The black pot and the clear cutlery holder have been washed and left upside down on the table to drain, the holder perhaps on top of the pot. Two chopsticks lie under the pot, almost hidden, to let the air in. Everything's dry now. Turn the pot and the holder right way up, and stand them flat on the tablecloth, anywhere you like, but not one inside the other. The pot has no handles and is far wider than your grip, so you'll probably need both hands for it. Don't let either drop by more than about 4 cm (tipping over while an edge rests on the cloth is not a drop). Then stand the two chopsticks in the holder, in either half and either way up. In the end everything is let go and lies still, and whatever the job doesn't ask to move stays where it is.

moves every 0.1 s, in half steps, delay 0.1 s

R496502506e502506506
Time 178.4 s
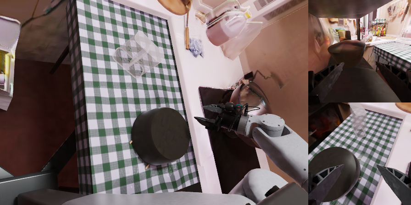C549 R661634311460582540575504566082e672538223 L443629269515524596599502484083e478580153

R484510525501494502500e508520523
R466520553501486502500e515542546
R443524578499480504500e517558570
R420520602502478506500e511568590
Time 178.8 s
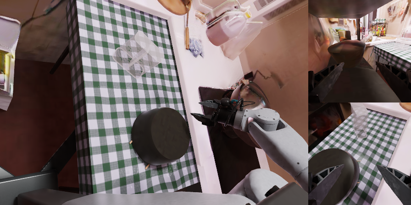C549 R658637317458583537571505570082e673543229 L443629269515524596599502484083e478580153

R403514619503474503500e501570606
R387504627503472503500e488568619
R377490630505472502500e475558624
R373480623506474500500e463546620
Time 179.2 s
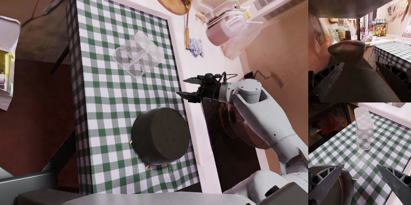C549 R637640342451582528556505583082e672556252 L443629269515524596599502484083e478580153

R377470611508478499500e455532610
R389466592508480497500e455520593
R411470566506484498500e460512570
R440478541503492501500e473506544
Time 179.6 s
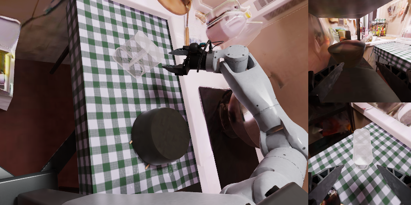C549 R619635359449582525545501589082e666562268 L443629269515524596599502484083e478580153

R475488518e488502519
R493496505
hold
hold
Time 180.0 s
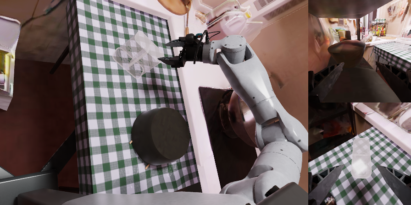C549 R613633363448582525543500590082e663562273 L443629269515524596599502484083e478580153

hold
R495506504
R490516508
R486522507
R483526506
R485526505
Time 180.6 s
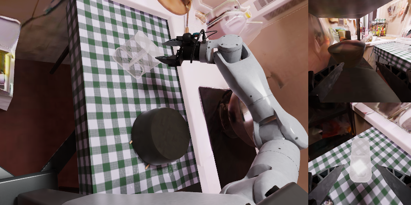C549 R611636364448582525544500590082e662563275 L443629269515524596599502484083e478580153

R485526505
R485526505
R485526505
R487526505
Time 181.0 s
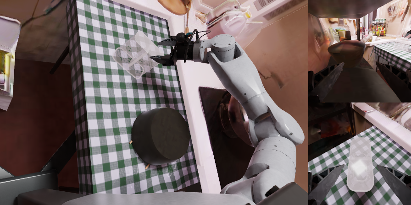C549 R609640366448582525544500590082e659565277 L443629269515524596599502484083e478580153

R487526505
R485526505
R485524505
R491516503
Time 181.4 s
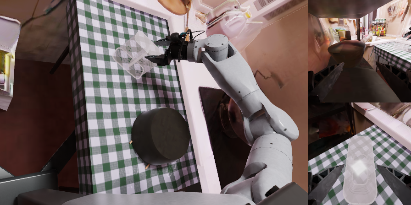C549 R606645367448582525544500590082e657567280 L443629269515524596599502484083e478580153

R492516503
R491518503
R490518502
R496510499499498498460
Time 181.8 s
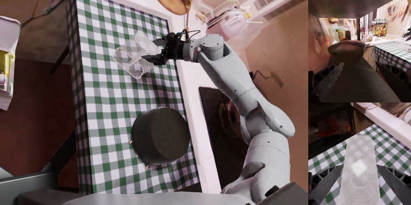C549 R604648368448582525544500590082e655568281 L443629269515524596599502484083e478580153

R500504500499498498460
R500502500500500500460
R500502500500500500460
R500502500500500500460
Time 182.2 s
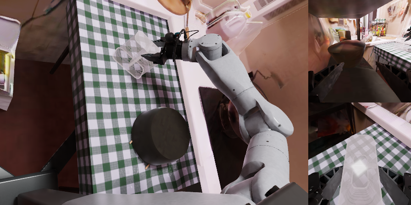C549 R604648368448582525543500590064e655569282 L443629269515524596599502484083e478580153

R499500498500500500460
R499488498
R500478500
R501468504
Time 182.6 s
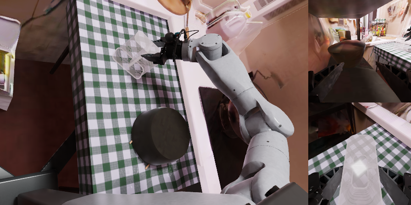C549 R604647368448582524543501590064e655568281 L443629269515524596599502484083e478580153

R501466504
R501464504
R501464502
R501476502
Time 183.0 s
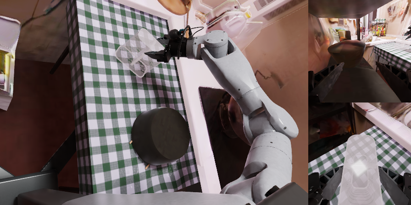C549 R604641368449582524543501590064e656566281 L443629269515524596599502484083e478580153

R499488504
R501496502
R501496502
R499496503
R501496502
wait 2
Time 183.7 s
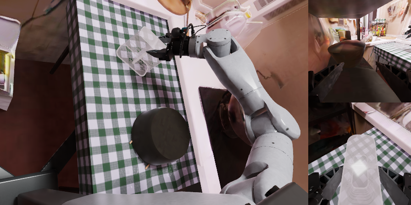C549 R604640368448582524543500590064e657566280 L443629269515524596599502484083e478580153

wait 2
R501500497e501498497
R502496489499500504490e508494493
R503494473496500508490e514488486
R509492461493500511490e521482477
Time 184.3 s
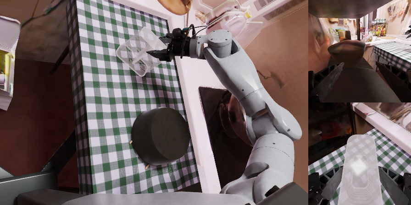C549 R604639365446581523543503590064e659564278 L443629269515524596599502484083e478580153

R511488449491500516490e525478470
R513486438489504521490e531476461
R512482428486508526490e535476451
R511478419486510531490e536478442
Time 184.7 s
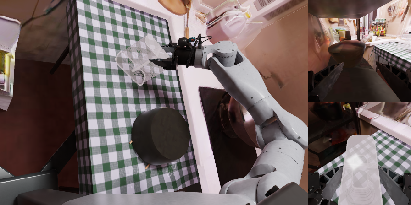C549 R604636355435574519543515589064e663561272 L443629269515524596599502484083e478580153

R507474414484514538490e537482433
R503470414482520545490e535490427
R498464418483524551490e531498423
R491460422483528557490e527504418
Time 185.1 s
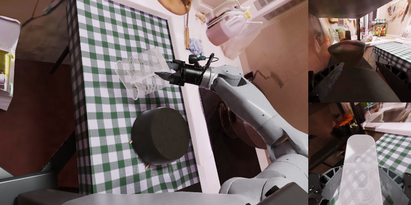C549 R603629339418553520545538581064e670558259 L443629269515524596599502484083e478580153

R488458428481532560490e521512418
R487456436480534563490e516524415
R484438455485538569490e511538413
R483430472488540572490e503544420
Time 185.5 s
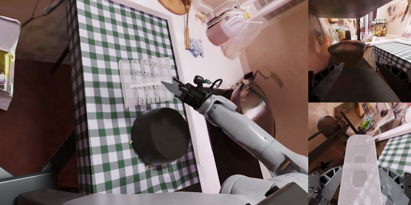C549 R601620325409517537538567564064e674561244 L443629269515524596599502484083e478580153

R490440478486540567490e497546429
R494450483485538563490e491548435
R497458486486534561490e488548445
R500466489486530556490e486546456
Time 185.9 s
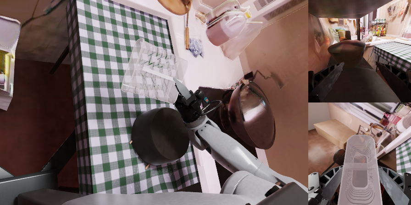C549 R599607322426478564514588546064e673571229 L443629269515524596599502484083e478580153

R500474494487524547490e485542465
R498482494488520538490e485534471
R499486496491514529490e489526481
R499492496495508517490e493516488
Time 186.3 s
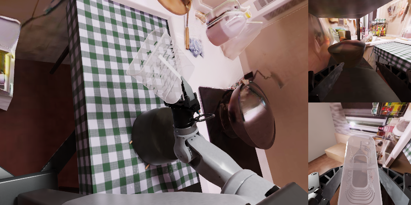C549 R600603321445466576495592538064e671577223 L443629269515524596599502484083e478580153

R499496498498504507490e496508495
hold
hold
hold
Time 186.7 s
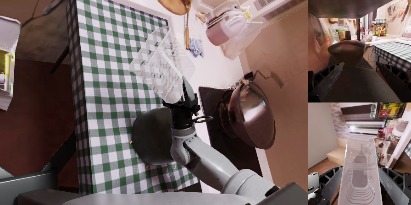C549 R600603321447465577493593537064e670579222 L443629269515524596599502484083e479580153

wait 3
L503502503501500497500e500502500
L515508512503498490500e501510504
L532514524505496483500e505522507
L550520537506496475500e508532510
L569522549508498465500e508542516
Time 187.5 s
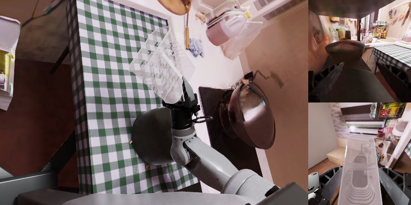C549 R600603321447465577492593537064e670579222 L448632273515520597599491486083e479584155

L587522562510498458500e510550522
L605520570511498454500e512556527
L622514579509502448500e514560531
L641506583507508444500e513562540
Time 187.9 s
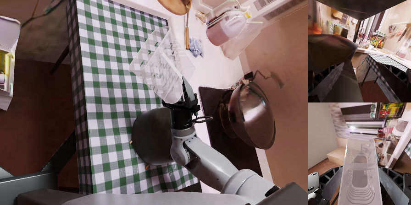C549 R600603321447465577492593537064e670579222 L465636285518510598593465487083e481592159

L657492585507512444500e512562545
L673480582505516445500e514562550
L685466575503522445500e514560555
L692452564502526448500e512556557
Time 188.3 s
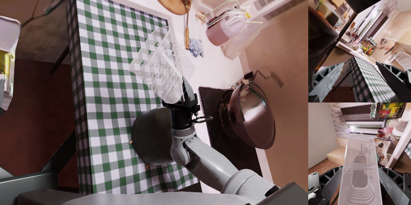C549 R600603321447465577492593537064e670579222 L497635301528498596570432479083e484604168

L692440549502530452500e511550560
L693432532501534455500e511546560
L685428516499536462500e511540560
L670426499499536468500e508534557
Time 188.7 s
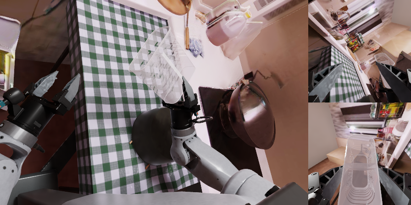C549 R600603321447465577492593537064e670579222 L541622310548486587534412467083e486615181

L650428486501534474500e507528553
L630438476501532478500e506522545
L604448475498528484500e506516538
L575460479498520490500e504512528
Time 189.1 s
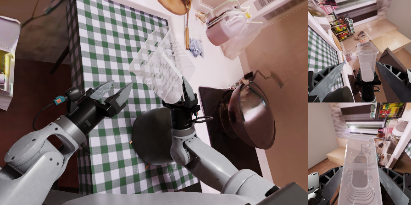C549 R600603321447465577492593537064e670579222 L567610306563478574511408464083e488619189

L544474486502512495500e502506516
L519490493501506497500e503502508
L506498498
hold
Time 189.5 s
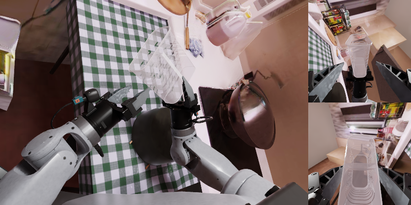C549 R600603321447465577492593537064e670579222 L572607304567476571507408462083e488621194

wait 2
L513496519e506508523
L545484560499498498500e517524577
L572468586e524530623
L570466568504504501500e519518610
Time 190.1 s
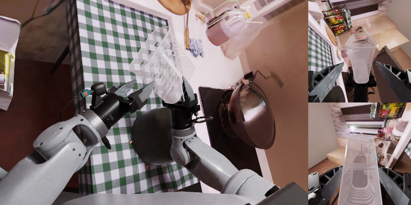C549 R600603321447465577492593537064e670579222 L578606312565477572507407464083e490623200

L536480529505504502500e509506554
L508494510
hold
hold
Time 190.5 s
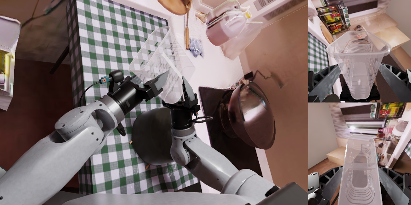C549 R600603321447465577492593537064e670579222 L585602318567476571507408462083e492625212

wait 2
L501500502500500500460
L503500503500500500460
L503500501500500500460
L501500502500500500460
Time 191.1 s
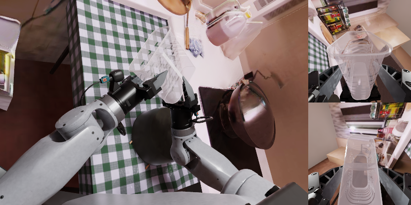C549 R600603321448465578492593537064e670579222 L585603318567476571507408462070e492625212

L500498500500500500460
hold
R499498498502498499519
R501494496502498499519
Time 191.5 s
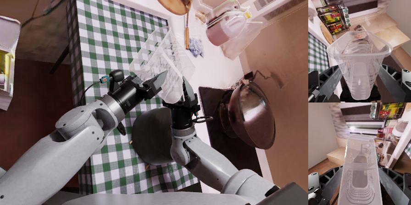C549 R600603321448464577492592537065e670579222 L585603318567476571507408462070e492625212

R501494497500500500516
hold
R503502503
R503502503
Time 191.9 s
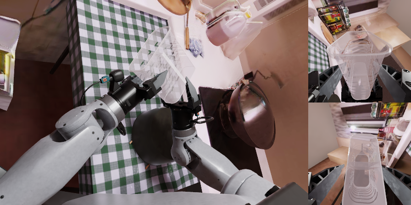C549 R600602320447464577492592538082e671578222 L585603318567477571507408463070e492625212

R503502503
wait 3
L473494512
L446488522
L429488528
L455492516
L471510526504498518490
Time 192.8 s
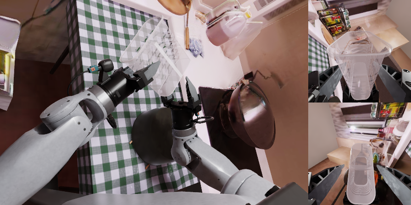C549 R600602320447464577492592538082e671578222 L576600322567476571507408463070e487624214

L476526539508498529490
L481534547510496534490
L496540542511496536490
L503540537511498536490
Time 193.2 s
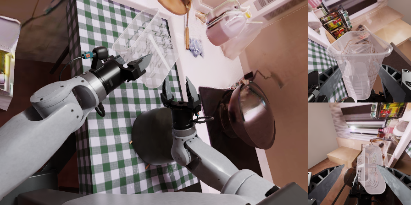C549 R600602320447464577492592538082e671578222 L572605329569485571525413457070e483622219

L505542537509498537490
L503542537509496537490
L503540537510498534490
L505540537510498534490
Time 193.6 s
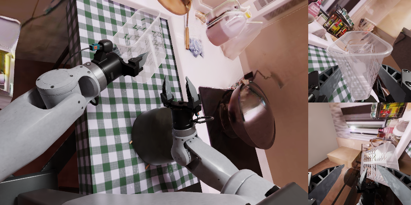C549 R600602320447464577492592538082e671578222 L573613336570498571548427451070e481620227

L504540539511496536490
L505540537511498536490
L505540537511498536490
L504540539510498534490
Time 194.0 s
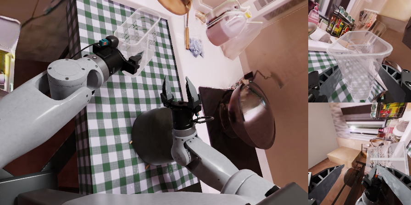C549 R600602320447464577492592538082e671578222 L574621344568511573566446447070e482618235

L506540538509498535490
L504540539509496537490
L505538537511498536490
L505540537510498534490
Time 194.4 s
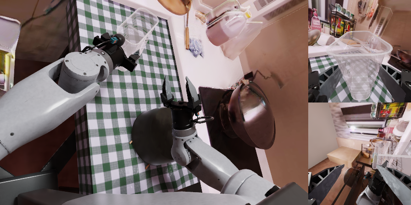C549 R600602320447464577492592538082e671578222 L575630352561523576579473445070e484615244

L503544537510496534490
L503556533509498531490
L503566526508498527490
L501560521506498521490
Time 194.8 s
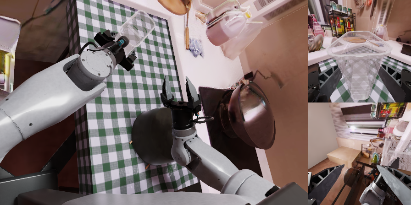C549 R600602320447464577492592538082e671578222 L576639358555530578583493445070e487613250

L502550510502500510490
L498544505
L496542501
L499536498
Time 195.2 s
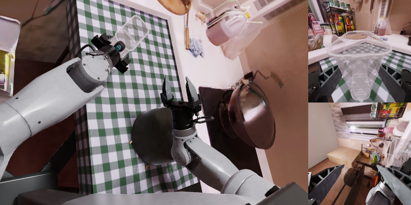C549 R600602320447464577492592538082e671578222 L576649361553532579583499445070e490613252

L499530498
L498526501
L498522501
L499516498
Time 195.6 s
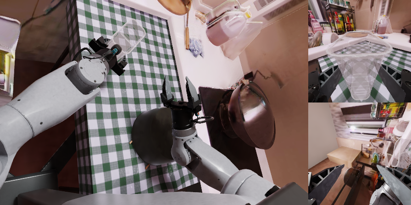C549 R600602320447464577492592538082e671578222 L576654361553532579583499445070e492614252

L499514498
L499516498
L497514499
L497510499
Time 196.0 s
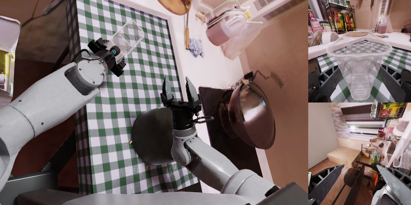C549 R600602320447464577492592538082e671578222 L576656361553532579583499445070e493614252

L498508501
L500508500501498502514
L499508498501498502514
L499506498500500500512
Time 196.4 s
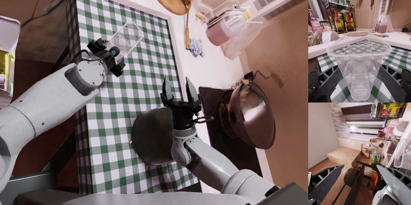C549 R600602320447464577492592538082e671578222 L576656361552532579584500445081e493614252

L497508499
L496508499
L497506499
L497504499
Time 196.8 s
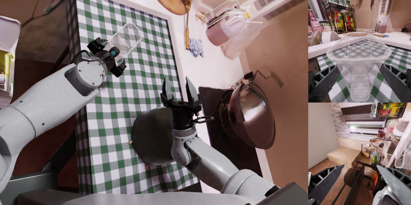C549 R600602320447464577492592538082e671578222 L576657361552532579584499445082e493614251

L497504499
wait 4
L479524467e477508477
L448566398e434518430
L440582371e424518415
L469552420e459508451
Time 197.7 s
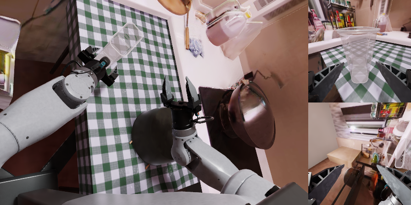C549 R600602320447464577492592538082e671578222 L569664349552531580584500445082e487616245

L496508478
L503492501
L501496502
L501496502
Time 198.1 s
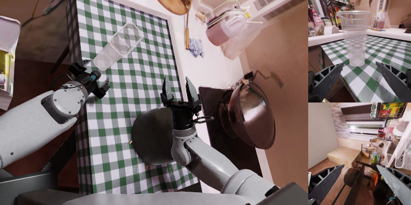C549 R600602320447464577492592538082e670578221 L567669342552532579584499445082e482617240

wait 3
R508504499499500498500e499500492
R529518498498502494500e492504471
R563540492496506489500e483508442
R604564481489510483500e474506416
R642586463480516473500e462498395
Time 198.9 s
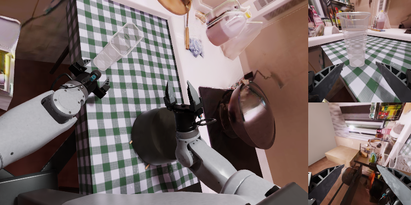C549 R610609318445471578500594535082e667578211 L567668342552532579584500445082e482617240

R674602434471520468500e449486383
R700608401460526466500e440474382
R713602367451530465500e433460386
R705584340450532467500e429454400
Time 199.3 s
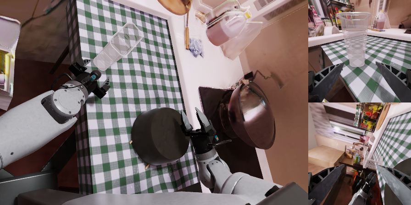C549 R641627304451501587523597512082e659575193 L567668343552532579584500445082e482617240

R684560333452532473500e434454420
R641534350461526480500e445460441
R587514400476518487500e464472464
R535502457490508495500e484488485
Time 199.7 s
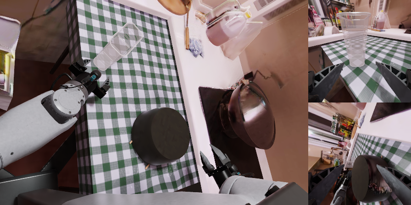C549 R674638275470535589539589478082e648568178 L567668343552532579584500445082e482617240

R507500489
hold
hold
hold
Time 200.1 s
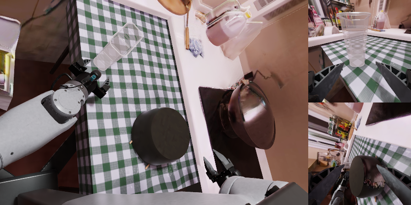C549 R676638271472538588539588474082e646566177 L567668343552532579584500445082e482617240

R496508499500500500494 L510502492499506503460
R496514499500500500494 L520504484499512503460
R494518500 L525504480499516503460
R494516500 L523506481499516503460
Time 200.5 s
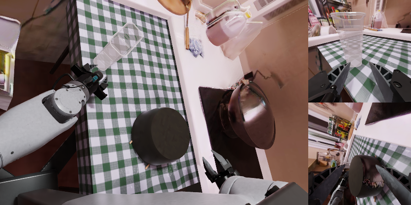C549 R676640271472538588540588474077e646567177 L570668341556533576580500441043e482616241

R494516500500500500492 L521506482499516504464
R496516499500500500492 L521508482499516504482
R494518500 L521508482499516503500
R494516500 L521508482497516503500
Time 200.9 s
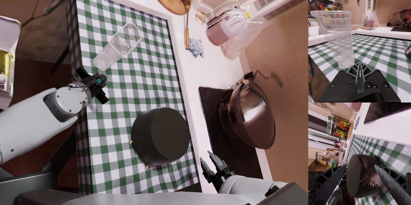C549 R675643271472539588540588474070e646569177 L575669337564535569573501432000e481615243

R494516502503500501493 L523506481498516505500
R494516502503500501493 L523504481499516504500
R492518503 L525506480499516503500
R494516502 L523508481499516503500
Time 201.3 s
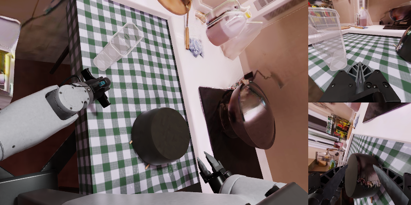C549 R674647271473538588540588474063e646571178 L579669333570537561565502424000e481614245

R494516502500500500492 L523506481499516503500
R494516502500500500492 L523506481499516504500
R494516500500500500495 L524506483499516504500
R494516500 L523506481499516503500
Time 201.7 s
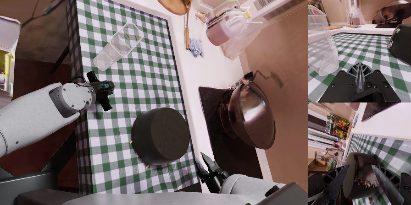C549 R673650271473538588540588474056e645573178 L584670330576539552556502417000e482613247

R494516500501500502493 L523506481499516503500
R494516500501500502493 L523506481499516503500
R494518502 L524506483499516504500
R492516503 L524506483499516504500
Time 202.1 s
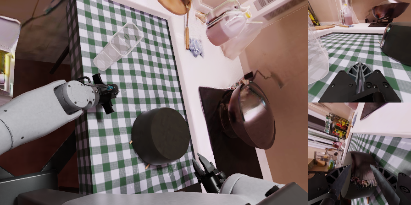C549 R672653270473538588539588474050e645575179 L589671326581541543546502411000e484612250

R492516503500498500492 L523506481497516503500
R494516502500500500492 L523508481497516503500
R494516502 L523508481499514504500
R494516500 L523506481499514504500
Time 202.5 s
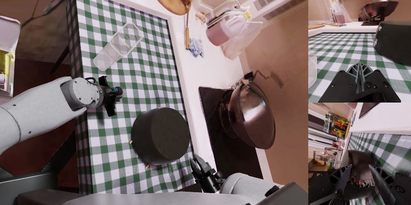C549 R671656271473538588540588474042e645577180 L594672322584543533535502406000e487611254

R494518500501500502493 L522506479499516503500
R494516500501500502493 L521506482499516503500
R494516502500498500495 L524506483499516503500
R494516502 L524506483499516503500
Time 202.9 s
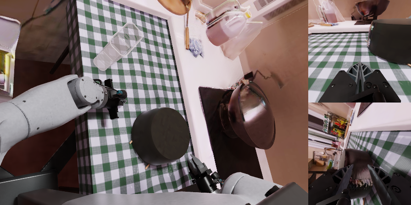C549 R670660270473538588540588474035e645580181 L599672318587545522523501403000e490610257

R492516503502500499493 L523506481499516504500
R492516503501500502493 L523506481499516504500
R494516500 L523504481499516503500
R494516500 L522506484499516503500
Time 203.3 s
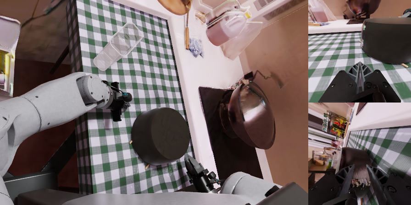C549 R669663270473538588539588474029e645582181 L603673314588547512514501401000e494608260

R492516503502500499494 L522506484499516504500
R491514505502500499494 L523506481499516504500
R491514503 L525506480499516503500
R492514501 L520506484499512503500
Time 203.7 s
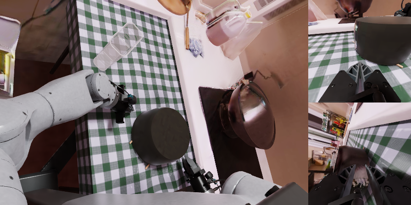C549 R668666271473538588540588474024e645584182 L608673311587548502502500400000e500607263

R488512507 L519504487499510503500
R481508511 L520504484499510503500
R483504511 L517504487501506502500
R481500511 L518504485
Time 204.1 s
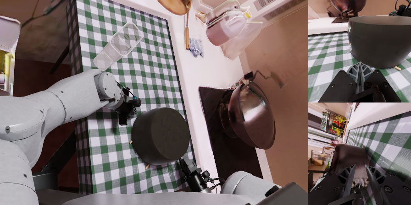C549 R666668272473538588540588474023e644585182 L613674308587550495495500400000e505606264

R478500515 L520504484
R478490515 L515502484
R477482513 L505502492
R477476513504498505505 L506502487
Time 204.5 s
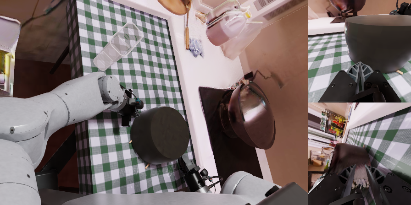C549 R664667274474539588540587473022e643585181 L614674307586550497496500400000e506606264

R479476512505496507506 L508500486
R481478511508496510520 L510498486
R481478511509496514518 L511496483
R480482514513498519528 L513494483
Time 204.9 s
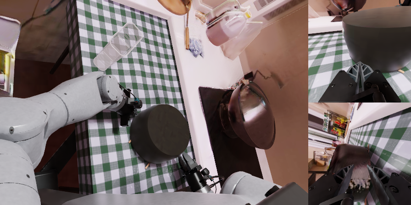C549 R662664275472536589536590475037e642584180 L613675308586551497497500400000e506606264

R475484518516498522520 L515494482499504496500
R473486519518496525524 L515492482499504496500
R471488519517496528515 L515492482
R472488521516496526511 L515492482499504496500
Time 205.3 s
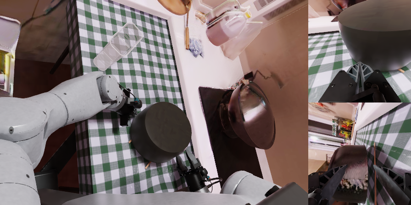C549 R659660276468521592522597485068e642588183 L613675308586551498497501400000e506606264

R473486519518496525500 L515492482499504496500
R474482516518496525500 L515492482499504496500
R476480515515498524500 L515492482499504496500
R476478515515498524488 L515492484
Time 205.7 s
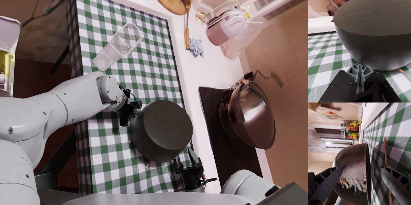C549 R656656278466503594504600498076e642593186 L613675308586551497497500400000e506606264

R476478515515498524488 L514494486
R481480513511498517483 L502492489
R484480510506496511488 L490492491
R486476507505496507491 L482490492
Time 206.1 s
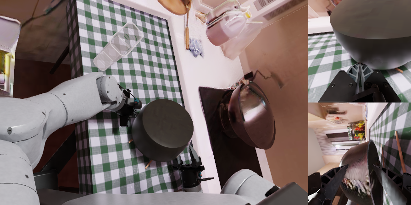C549 R654651281466490594490599507059e642596188 L612675307586551497496500400000e505606264

R488474507505498507500 L480490497
R492472507505500507500 L475494503
R495470508505500507500 L471498508
R495470508505500509500 L466500512
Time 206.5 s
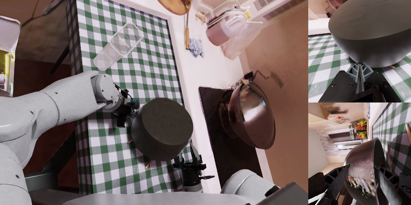C549 R651645282466486593485598510053e641594187 L608673306587549495494500400000e500606263

R495470508507500508500 L466498512500496500500
R493470509507500508500 L466498510501490497500
R491470512507500508500 L466500510503488497500
R490472512507500508500 L465502504501486496500
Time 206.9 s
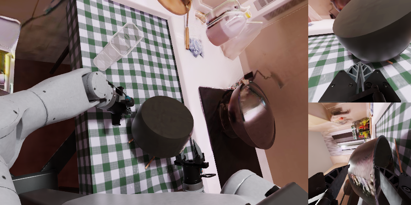C549 R650641284466481592480597513053e641594186 L604672307588548498498501400000e495606262

R490474512507500508500 L467498508502484495500
R488476513506500511493 L466500506502482493500
R486476514506500511493 L466498506504478492500
R484476514508500510491e505498502 L465498504503474490500
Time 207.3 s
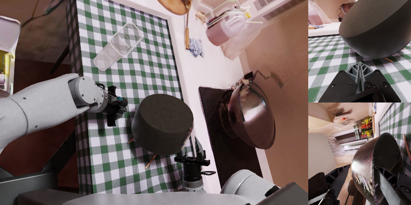C549 R648636286468476591474595516049e640594185 L598671308590543510510502400000e487608257

R484478514507500508494e508498504 L467498502503474490500
R482480515507498508491 L467500502505472490500
R482480515505500509493 L467498502504470488500
R481480518505500509489 L466498500504470488500
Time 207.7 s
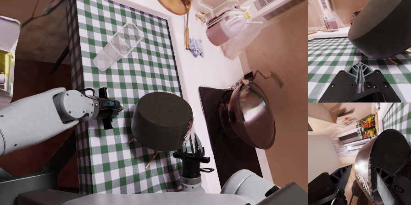C549 R645632289470470590469593520039e640594185 L593669309589535529529504404000e480612248

R480480516507500508492 L467498502504470488500
R481482518507500508485 L468498501504470488500
R481484518505500507488e505502507 L468500499504468488500
R480482516504500505482e508498504 L468500499502468489500
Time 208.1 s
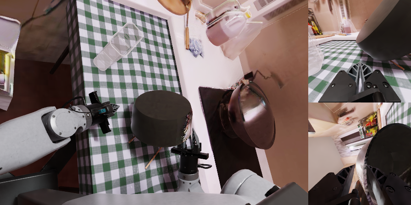C549 R641629293472465589464590524021e639595185 L587667310582523552553504415000e477615237

R480482514503498503487 L468500499502470489500
R481482513503500503491 L468498501504470488500
R481484511501500502493 L468500501504472488500
R486488507501500502493 L480504497502484493500
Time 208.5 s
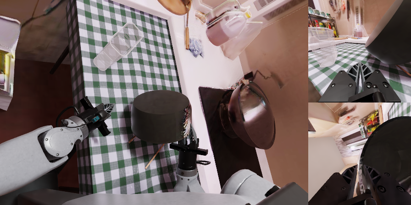C549 R638626295472464589463589525013e639595185 L582665311572515567568501427000e477618230

R489486506501500502488 L491506499500494500500
R488484509503500501488 L492506503
R488484507503498501488 L494504502
R493478505500500500490 L494494502498498501528
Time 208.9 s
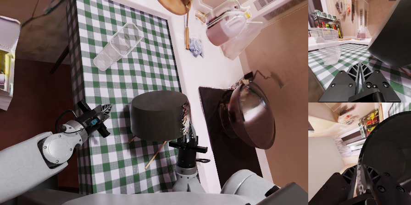C549 R635625297472465589463590524012e638594184 L581665310569513571571499430000e477618227

R499468503499500498490 L494482502498498501528
R502458499501500496490 L494476502501500502540
R503458501502500495490 L494476502501500502530
R501458502501500497490 L493474505501500502540
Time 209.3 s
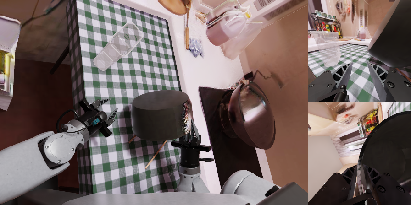C549 R634621297470468590466592521012e639590182 L580661310569514571571499430051e475618227

R501458502501500497490 L495474504500500500532
R500468500 L495486504500498500518
R502482499 L494498502
R503488501 L494502502
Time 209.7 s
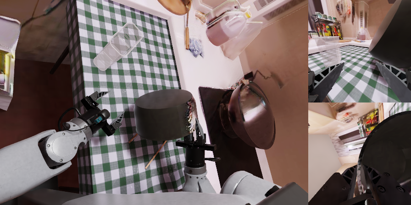C549 R634617297469470590468593520012e639587180 L580657311569513571572499430082e474617227

R503486501 L494504502
R503486501 L496504501
R501488502 L496504501
R501490502 L496504501
R501492502 L496502501
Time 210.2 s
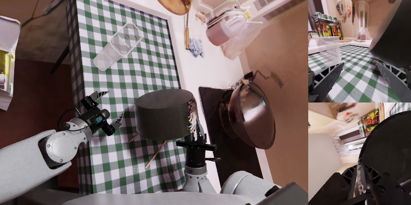C549 R634616297470469590468592520012e639587180 L580657311569514571572499430082e474617227

R501494502
hold
hold
hold
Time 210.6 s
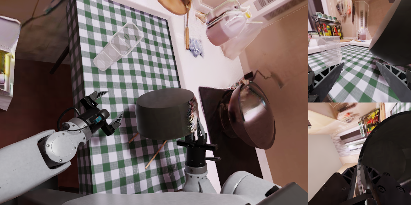C549 R635615297470469590467592521012e640587180 L580657311569514571572499430082e473617227

R498498511497498491490
R494498524494494483490
R493498526492492479490
R493498526494492479490
R493498528494492479490
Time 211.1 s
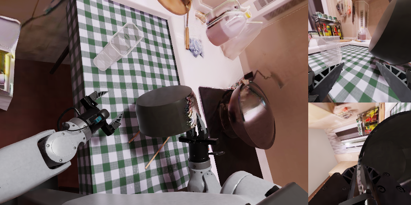C549 R633615301463476590477596517012e643586182 L580658311569514571572499430082e473617227

R493500528492490479490
R493500526492490479490
R493500526492492479490
R491500529494492479490
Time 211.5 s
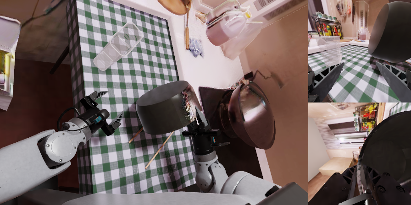C549 R632615307455486588490599511012e648584185 L580658311569514571572499430082e473617227

R491500529495492481490
R491502529494492479490
R493502526494492479490
R493502526494492479490
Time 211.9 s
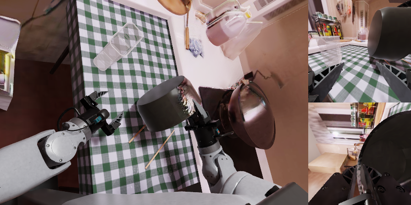C549 R630615313448496585504600507012e653582189 L580658311569514571572499430082e473617227

R491506527492492479490
R491504529492492479490
R491504529494492479490
R491504529494492479490
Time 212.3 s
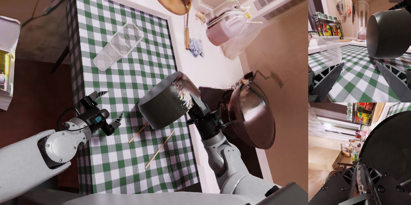C549 R628616318443508582518598502012e657580193 L580657311569514571572499430082e473617227

R491504527494494479490
R491500529494494479490
R491502529494492477490
R491502529494492477490
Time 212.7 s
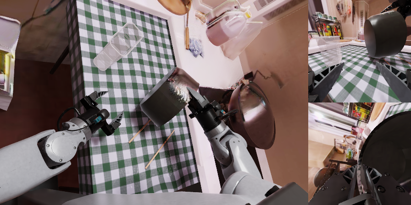C549 R625617324441522577534594499012e662578200 L580657311569514571572499430082e473617227

R491502527494492477490
R491504527494492477490
R493504528494492479490
R493502528494492477490
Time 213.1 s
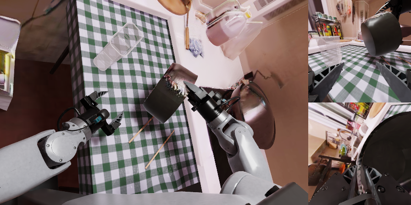C549 R622618328440535572548588497012e667575207 L580657311569514571572499430082e473617227

R494502530493492475490
R492502531496492476490
R492504531496492476490
R495506532493492475490
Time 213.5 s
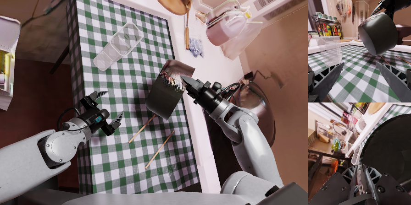C549 R620619333442547567560580496012e670573214 L580657311569514571572499430082e473617227

R495506532493492475490
R496508531496492476490
R496510531495492474490
R498512530495492474490
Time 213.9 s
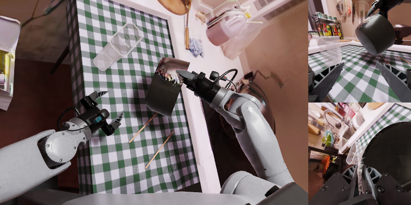C549 R618621338446559560572569497012e673569224 L580657311569514571572499430082e473617227

R498512530496492476490
R500514530495492474490
R502516529495492474490
R502516529496494476490
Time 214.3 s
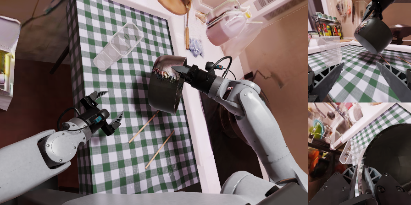C549 R616624342452570553582557499012e675564236 L580657311569514571572499430082e473617227

R503520526494494477490
R503522526494494477490
R505524526496494476490
R506526523496494476490
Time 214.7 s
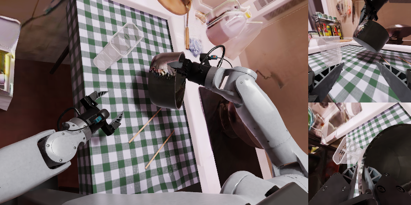C549 R615627346460578547590544502012e674560247 L580657311569514571572499430082e473617227

R508528523496494476490
R508528523496494476490
R510528522494494477490
R509528520494496479490
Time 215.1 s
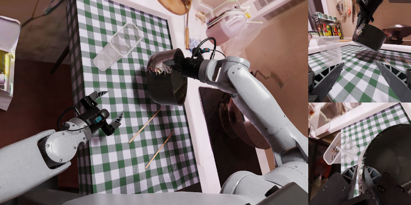C549 R614632349469585542595532506012e671555257 L580657311569514571572499430082e473617227

R512528521496496478490
R511530519497496480490
R513530519497496480490
R515530518497496480490
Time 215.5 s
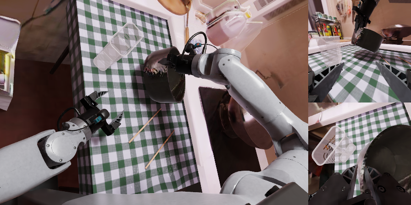C549 R613637352477590537597521510013e667552266 L580657311569514571572499430082e473617227

R516530520497496480490
R516528520497496480490
R518528519499496479490
R517530517499496479490
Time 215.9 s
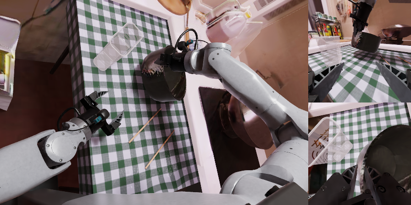C549 R613643354485593533598512513013e663550273 L580657311569514571572499430082e473617227

R519530517497496480490
R520528518497496480490
R520528520499496479490
R520528518499496479490
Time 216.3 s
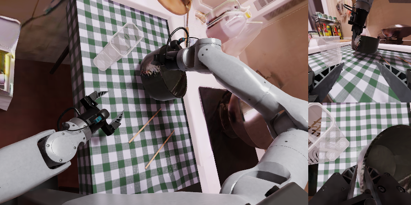C549 R614648356493595530598502518013e657549280 L580657311569514571572499430082e473617227

R519528517497496480490
R520528518497496480490
R521528518499496481490
R519524512502498487490
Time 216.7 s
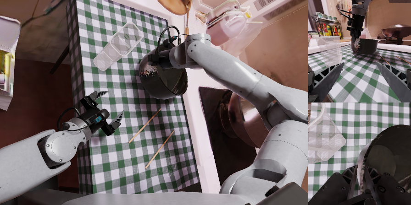C549 R614654358501596527597493522013e652550286 L580657311569514571572499430082e473617227

R520518508501502491490
R520514508502502493490
R519514506502502495490
R519516506
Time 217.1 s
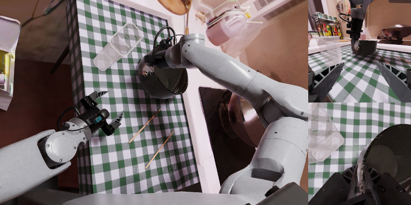C549 R614657359503596527597490523012e649551289 L580657311569514571572499430082e473617227

R521516505502502495490
R521514505502502493490
R521514505500502494490
R519516506
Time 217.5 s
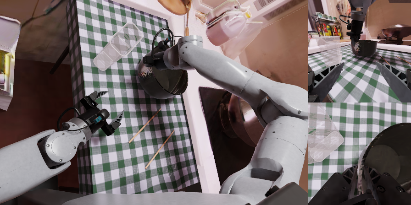C549 R614659359504596526597490523012e648552289 L580657311569514571572499430082e473617227

R518516504
R518512502502502495523
R520508501502502495523
R520506501501502496517
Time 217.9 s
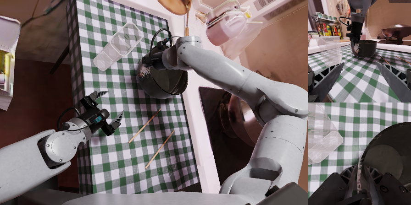C549 R614661359504596527597490523024e648552290 L580657311569514571572499430082e473617227

R522506501
R520506501
R520506501502502495500
R515504501
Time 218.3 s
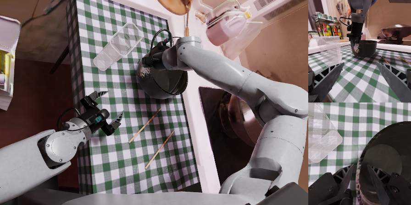C549 R615661359505596527597489522033e648552290 L580657311569514571572499430082e473617227

R508492499
R504480501
R501472504
R501472504
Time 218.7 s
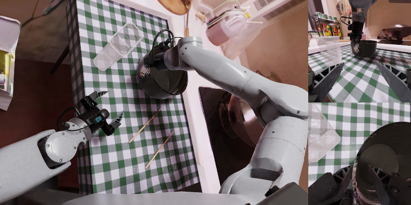C549 R616659359506596527597488522034e649551289 L580657311569514571572499430082e473617227

R501470504
R501470504
R500470506
R500470506
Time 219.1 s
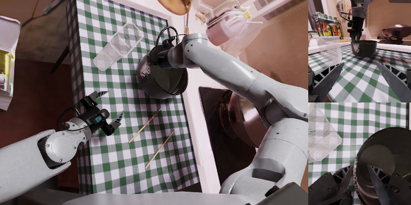C549 R616654359506596527597488522034e651549287 L580657311569514571572499430082e473617227

R500470506
R501470504
R499480504
R499490504
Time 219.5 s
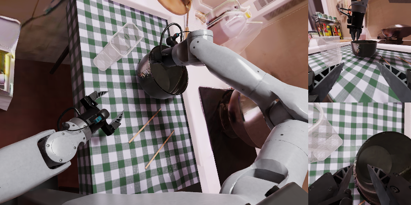C549 R617649359506596527597488522034e652548286 L580657311569514571572499430082e473617227

R499496503
R499496503
R499496503
R499496503
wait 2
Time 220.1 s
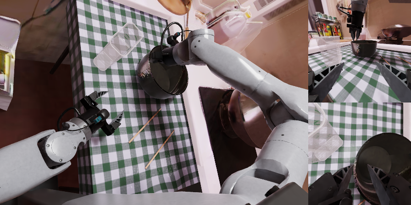C549 R616648359506596527597488522034e653547285 L580657311569514571572499430082e473617227

hold
R519498489496508501500e509500490
R563496456489524504500e538500463
R604498411481540507500e566506425
R607504374476548515500e581518396
R576510359472546523500e577532385
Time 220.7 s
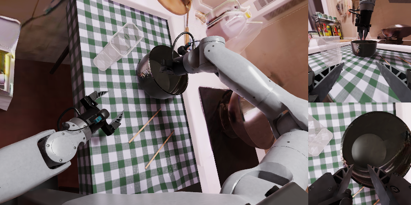C549 R630648347507598516600493503034e660548276 L580657311569514571572499430082e473617227

R539510373475536524500e558538396
R512508417485522518500e534530430
R502504465495510508500e514514467
R500500494
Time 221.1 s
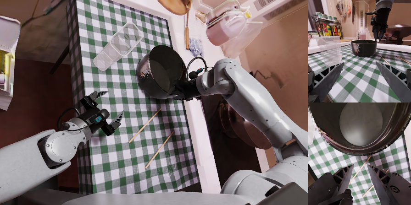C549 R637650326495600501598505482034e670554260 L580657311569514571572499430082e473617227

hold
hold
hold
R524510489498510501500e505508485
R575538455490534502500e516528451
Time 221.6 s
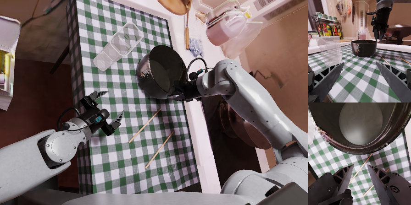C549 R638650325495600501598505480034e671555257 L580657311569514571572499430082e473617227

R625572405481562505500e522552413
R637600356470576507500e520566391
R598596349471570508500e507568397
R551566394482546509500e499550428
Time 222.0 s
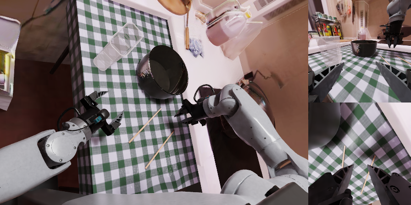C549 R660664305491599489582501442034e674563244 L580657311569514571572499430082e473617227

R516530451493520505500e498524467
R502508489499506503500
hold
hold
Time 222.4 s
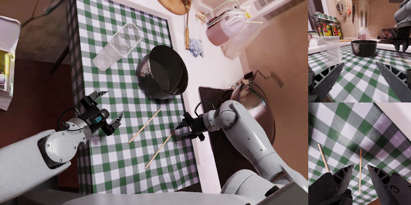C549 R664670295486598485572500431034e674568236 L580657311569514571572499430082e473617227

hold
hold
R497512499500500500494
R497522499500500500494
R501524497499500498490
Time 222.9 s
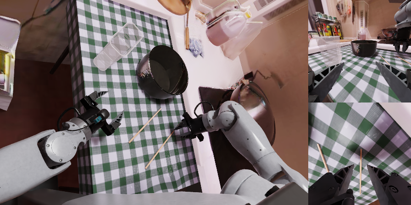C549 R663672295485598485572501431030e674568236 L580657311569514571572499430082e473617227

R502524499499500498493
R500514500
R503512501499498498493
R501516502500498500494
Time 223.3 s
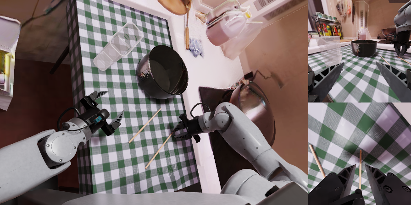C549 R663676294485598485572500431021e674567240 L580657311569514571572499430082e473617227

R502514499
R503512503
R503512503
R503506503499500498483
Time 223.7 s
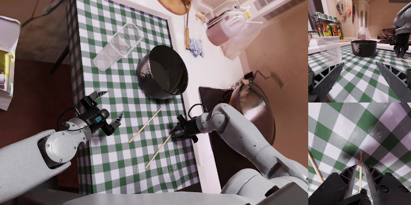C549 R663679294485598485573500431017e674566243 L580657311569514571572499430082e473617227

R503502503501502497483
R500500500500500500494
R500500500
hold
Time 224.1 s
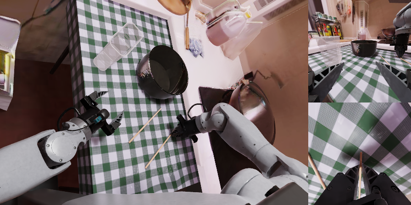C549 R663679294485598484573500432004e674566244 L580657311569514571572499430082e473617227

hold
hold
R503502501501502497514
R501502502503504497500
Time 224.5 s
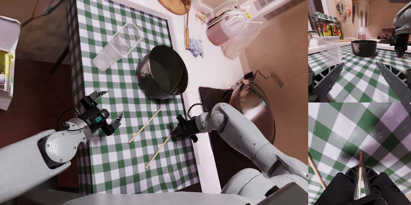C549 R663679294485598484573500432005e674565244 L580657311569514571572499430082e473617227

R500500500500500500500
R500500500500500500491
R503500501499500498490
R501500502500500500495
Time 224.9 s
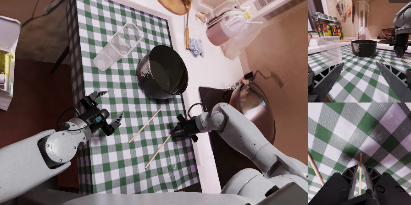C549 R663679295486598485572500431005e674565244 L580657311569514571572499430082e473617227

hold
hold
hold
hold
R500500500500500500496
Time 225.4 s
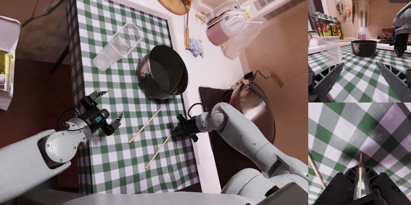C549 R663679295486598485573500431005e674565244 L580657311569514571572499430082e473617227

hold
hold
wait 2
R500488500
R499476498
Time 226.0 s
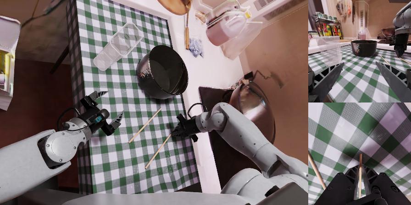C549 R664678295486598485573500431004e674565244 L580657311569514571572499430082e473617227

R497472497
R496474495
R497474497
R499486498
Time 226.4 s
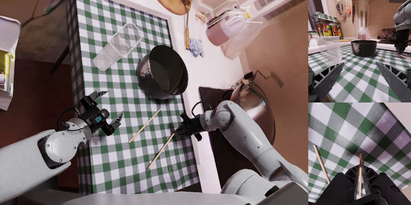C549 R663673295487598485573499431004e674567239 L580657311569514571572499430082e473617227

R499496498
hold
hold
hold
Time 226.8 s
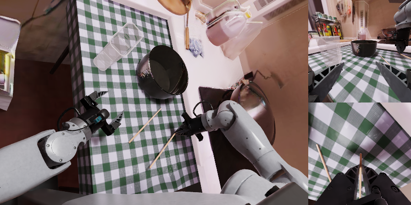C549 R663672295486598485572500431004e674567238 L580657311569514571572499430082e473617227

hold
R501490519505498496497e499496504
R502464570514490486497e501484527
R496422640528480473497e500464558
R477372704544470463497e492444584
R440324743557462458497e483428600
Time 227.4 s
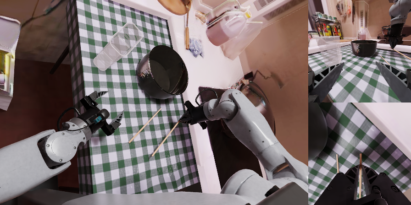C549 R663658320504600503579498439004e673561247 L580657311569514571572499430082e473617227

R390286751568458458497e469416607
R412368643540472477497e477446566
R386344631545470477497e468440563
R328286652567462473497e450420578
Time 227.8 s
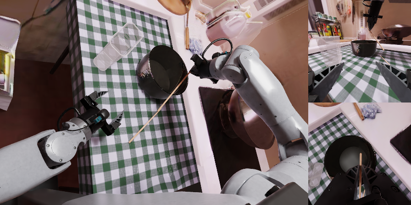C549 R646625357522589541590498456004e668548263 L580657311569514571572499430082e473617227

R354336607550466484497e461440557
R341350567544466486497e454442549
R302320558555464486497e440432556
R343366532538470493497e453448541
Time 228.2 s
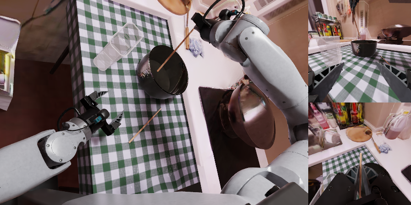C549 R616592375517566573597500476004e661538272 L580657311569514571572499430082e473617227

R366400506531474493497e459458528
R363398499535474496497e456460527
R380416491525476497497e463466520
R451468494510490498497e484484508
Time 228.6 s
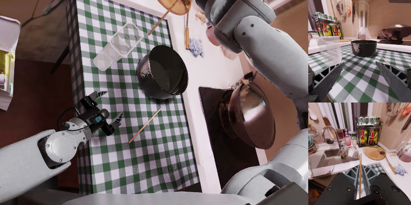C549 R588570377504545589600500495004e652529279 L580657311569514571572499430082e473617227

R489492500
hold
hold
hold
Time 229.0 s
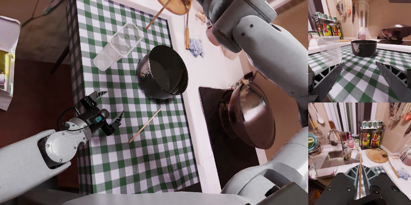C549 R584567377502543590600500498004e650528281 L580657311569514571572499430082e473617227

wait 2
R500516506e496504506
R503558520500502500497e489516521
R508616533502504499497e478534538
R507668531502502499497e470552551
R504700518501498497497e467568555
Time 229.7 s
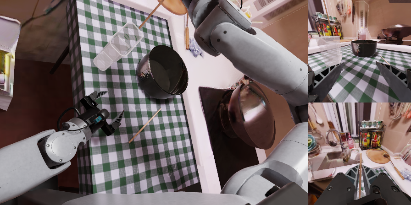C549 R584580382502539592600502497004e648532285 L580657311569514571572499430082e473617227

R499706496502492495497e465578551
R493694475501488496497e468578541
R491660465499486496497e474568529
R493604470497490499497e485546516
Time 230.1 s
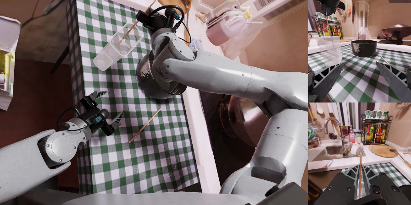C549 R583616382497534594600500503004e642545293 L580657311569514571572499430082e473617227

R499548485e494520507
R501512497
hold
hold
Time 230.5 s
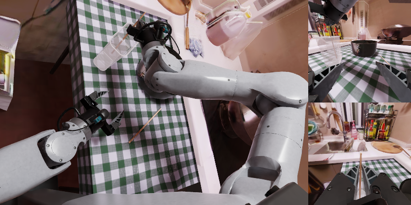C549 R582625379494535593600500507004e640550295 L580657311569514571572499430082e473617227

hold
R507490502500500500531
R513480502500500500531
R518474502500502500522
R520472501
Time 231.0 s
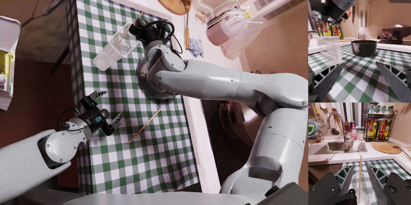C549 R584623379494536593600500507031e642549294 L580657311569514571572499430082e473617227

R518472502
R518474502
R511484500
R506494500
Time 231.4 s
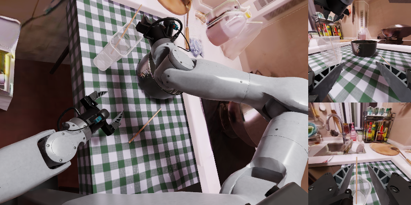C549 R587617380494535593600500506033e645546291 L580657311569514571572499430082e473617227

hold
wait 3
R498498501502496499500e502498499
R494490502507488495500e505494496
R491478503511480490500e509488490
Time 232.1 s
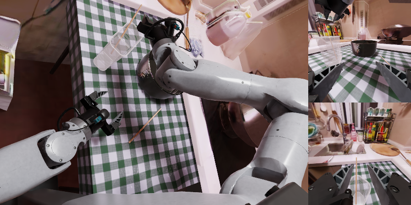C549 R586617380491534594599498510033e646545290 L580657311569514571572499430082e473617227

R485472501514470486500e514482486
R481472494517460481500e518478480
R482480481517454477500e521474475
R482492464513450472500e524474472
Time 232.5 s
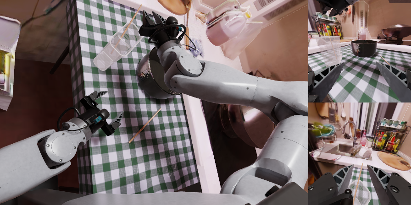C549 R582612378471527592593485533033e649542287 L580657311569514571572499430082e473617227

R489508447510448469500e526474467
R496524431505446466500e527476464
R508542416500446464500e527478463
R519554406498448465500e527480463
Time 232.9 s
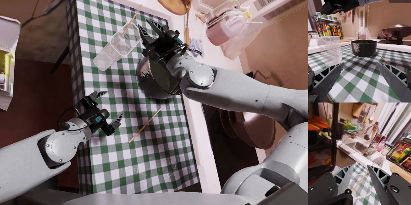C549 R578616365443533575566463566033e654537281 L580657311569514571572499430082e473617227

R531564399493450464500e525486463
R541570396489454464500e525488463
R547566402488460468500e522492466
R547558408488466473500e519494470
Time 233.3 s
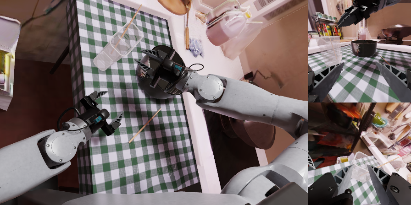C549 R584631343431554549526456586033e659534274 L580657311569514571572499430082e473617227

R544550422487474477500e514496476
R534534443492482484500e510498481
R522520466495490491500e507498489
R508508486497496497500e502500495
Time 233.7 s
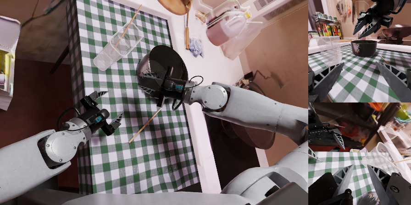C549 R592640328433567532504460592033e661534270 L580657311569514571572499430082e473617227

R503502497
hold
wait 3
R506520481498492490500e493494509
R521566430490472466500e470482534
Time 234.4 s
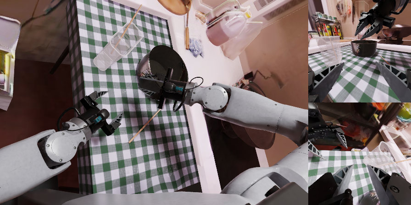C549 R593641327434568530501461592033e660533271 L580657311569514571572499430082e473617227

R546612370480446439500e439472565
R570624336476428428500e415476587
R584608335476422430500e401490591
R578578363479428444500e407504579
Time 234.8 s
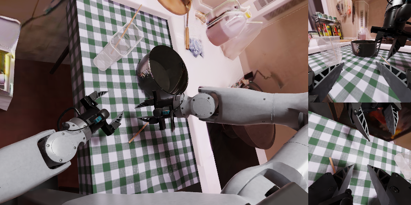C549 R608665298469595496446486583033e648530283 L580657311569514571572499430082e473617227

R549544412486452467500e434510552
R518516462493480488500e468506522
R503504490499494496500
hold
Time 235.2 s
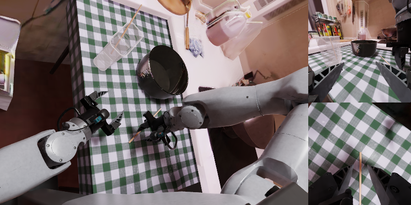C549 R614670287485598485429500570033e639531291 L580657311569514571572499430082e473617227

hold
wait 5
R500508500500500500495
R500518500500500500495
R502524499500500500490
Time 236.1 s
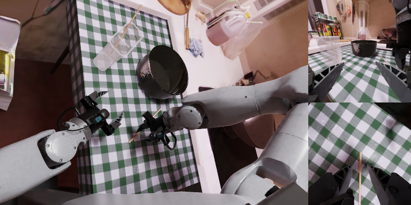C549 R614672287486598485428500569030e638532292 L580657311569514571572499430082e473617227

R501524497500500500493
R501524497500502500490
R502522499500502500493
R502514499
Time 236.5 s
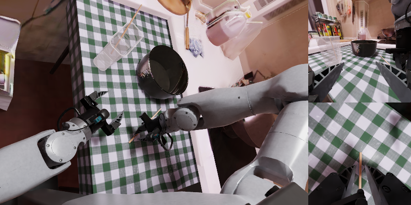C549 R614676287486598485428500569019e638536293 L580657311569514571572499430082e473617227

R500512500
R501514502
R502510499500500500483
R502504499500500500483
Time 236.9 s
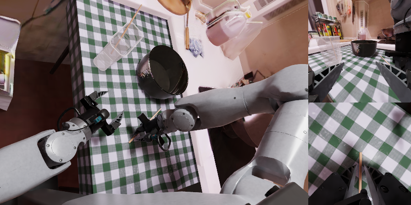C549 R614678287486598485428500569012e638538294 L580657311569514571572499430082e473617227

R501500502500500500495
R501500502500500500495
R501500502500500500495
R500488500
R500476500
R502470499
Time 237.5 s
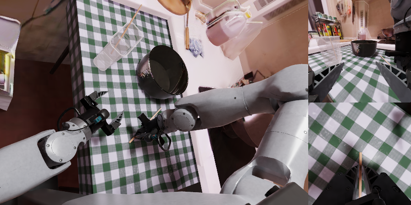C549 R614677287486598485428500569006e638537294 L580657311569514571572499430082e473617227

R503470501
R501470502
R501482502
R501492502
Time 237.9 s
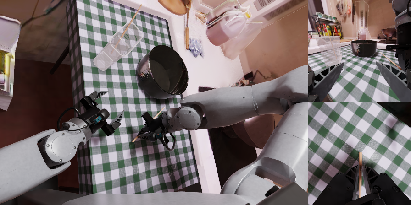C549 R614672287485598485428500569006e638532292 L580657311569514571572499430082e473617227

hold
hold
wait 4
R501498504500504500495e505498496
R498488518499516504495e520494484
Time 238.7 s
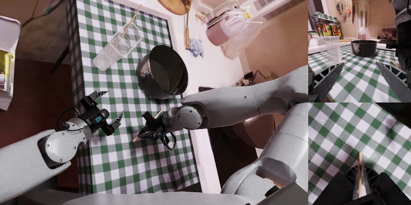C549 R614671287486598485428500570006e639531291 L580657311569514571572499430082e473617227

R495476538502530510495e540488468
R488462560504544518495e559486451
R476448575505554526495e572490435
R462432588505562537495e580500422
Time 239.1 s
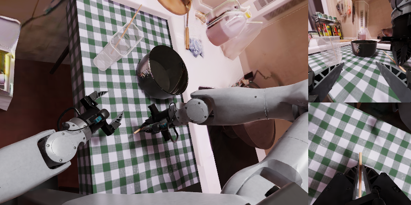C549 R612665294474596490448495585006e647530284 L580657311569514571572499430082e473617227

R445414599506564551495e585516411
R432394610506562564495e585536405
R422370618509558576495e577558408
R419344623512552585495e566576414
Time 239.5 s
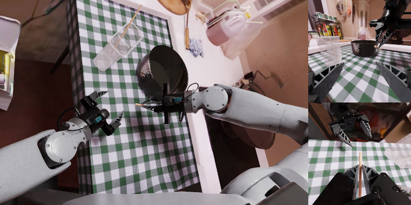C549 R597643316434574514501482598006e664536266 L580657311569514571572499430082e473617227

R424322617512544591495e552594428
R435304609515534594495e537606444
R451298594519524593495e520612463
R469302577520516589495e506610481
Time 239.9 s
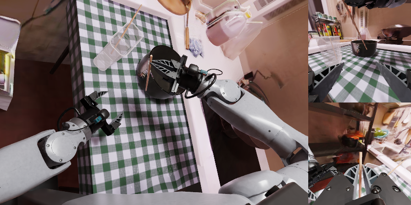C549 R585610335410526536534486593006e672551255 L580657311569514571572499430082e473617227

R481310560521510582495e494602496
R497336544520506572495e487588505
R504368528515504558495e483570513
R506404517511502543495e483550513
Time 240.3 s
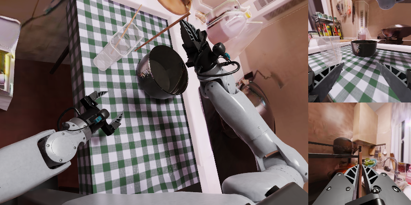C549 R582574346414471542545497589006e671570253 L580657311569514571572499430082e473617227

R505442509509500524495e488532509
R502478506503500509495e493514505
R501496502
hold
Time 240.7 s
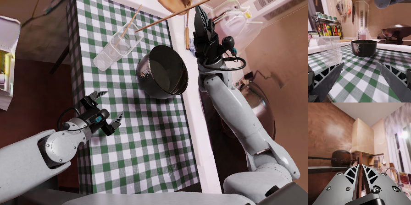C549 R583564348420456540545500589006e669576255 L580657311569514571572499430082e473617227

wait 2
R502526512499504498495e494514502
R504592539493510492495e483542511
R495672562485516482495e463574520
R467726561480514475495e445592531
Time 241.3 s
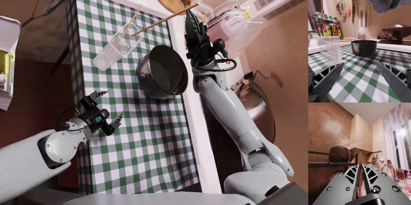C549 R583577353419462545549499587006e666581256 L580657311569514571572499430082e473617227

R437736538480506473495e433590537
R421704516482500475495e435574537
R437628504490498484495e452546526
R471548502496498495495e477520513
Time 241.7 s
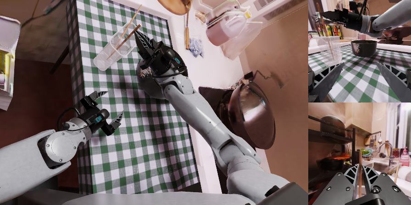C549 R572621359416484552552500585006e656596262 L580657311569514571572499430082e473617227

R493506505
R499498503
hold
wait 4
R501496502500500500529
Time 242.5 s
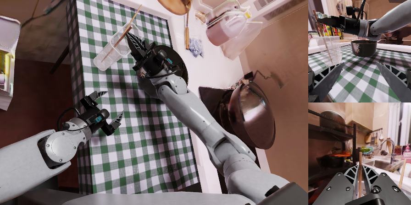C549 R570624359415486551552500585006e654598263 L580657311569514571572499430082e473617227

R501492502500500500529
R500492500500500500521
R502496499
hold
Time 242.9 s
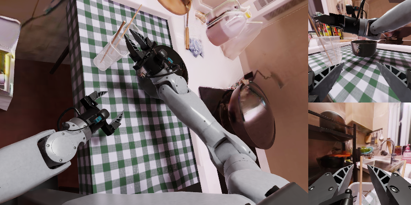C549 R569623359415486551552500586033e654597263 L580657311569514571572499430082e473617227

hold
hold
R517496494e511492494
R551484477e536470476
R585470458500502500500e560442461
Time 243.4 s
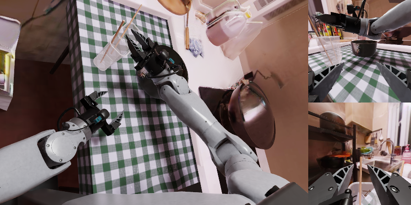C549 R572622358416485551552501585033e656595262 L580657311569514571572499430082e473617227

R595462446e567420456
R577464444e558416462
R545476460500496494500e536438476
R518494479501496496500e516472490
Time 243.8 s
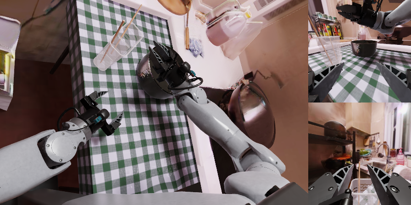C549 R588614349416485552553500585034e666583255 L580657311569514571572499430082e473617227

R504500494
hold
hold
hold
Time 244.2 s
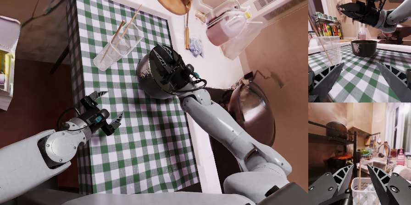C549 R589613348415485551552499585034e668580254 L580657311569514571572499430082e473617227

hold
hold
hold
hold
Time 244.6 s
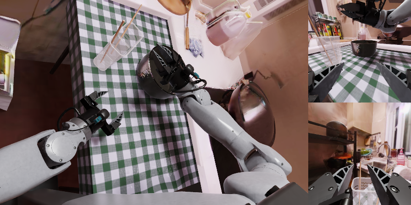C549 R589613347415486551552499586034e668580254 L580657311569514571572499430082e473617227

hold
hold
hold
hold
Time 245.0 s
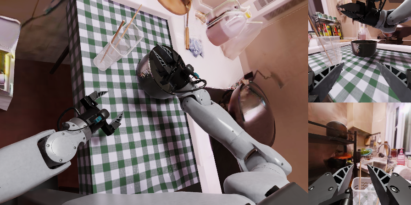C549 R589613347415486551552500586034e668580254 L580657311569514571572499430082e473617227

hold
hold
hold
hold
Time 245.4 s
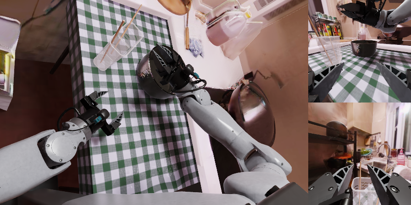C549 R589613347415486551552500586034e668580254 L580657311569514571572499430082e473617227

done
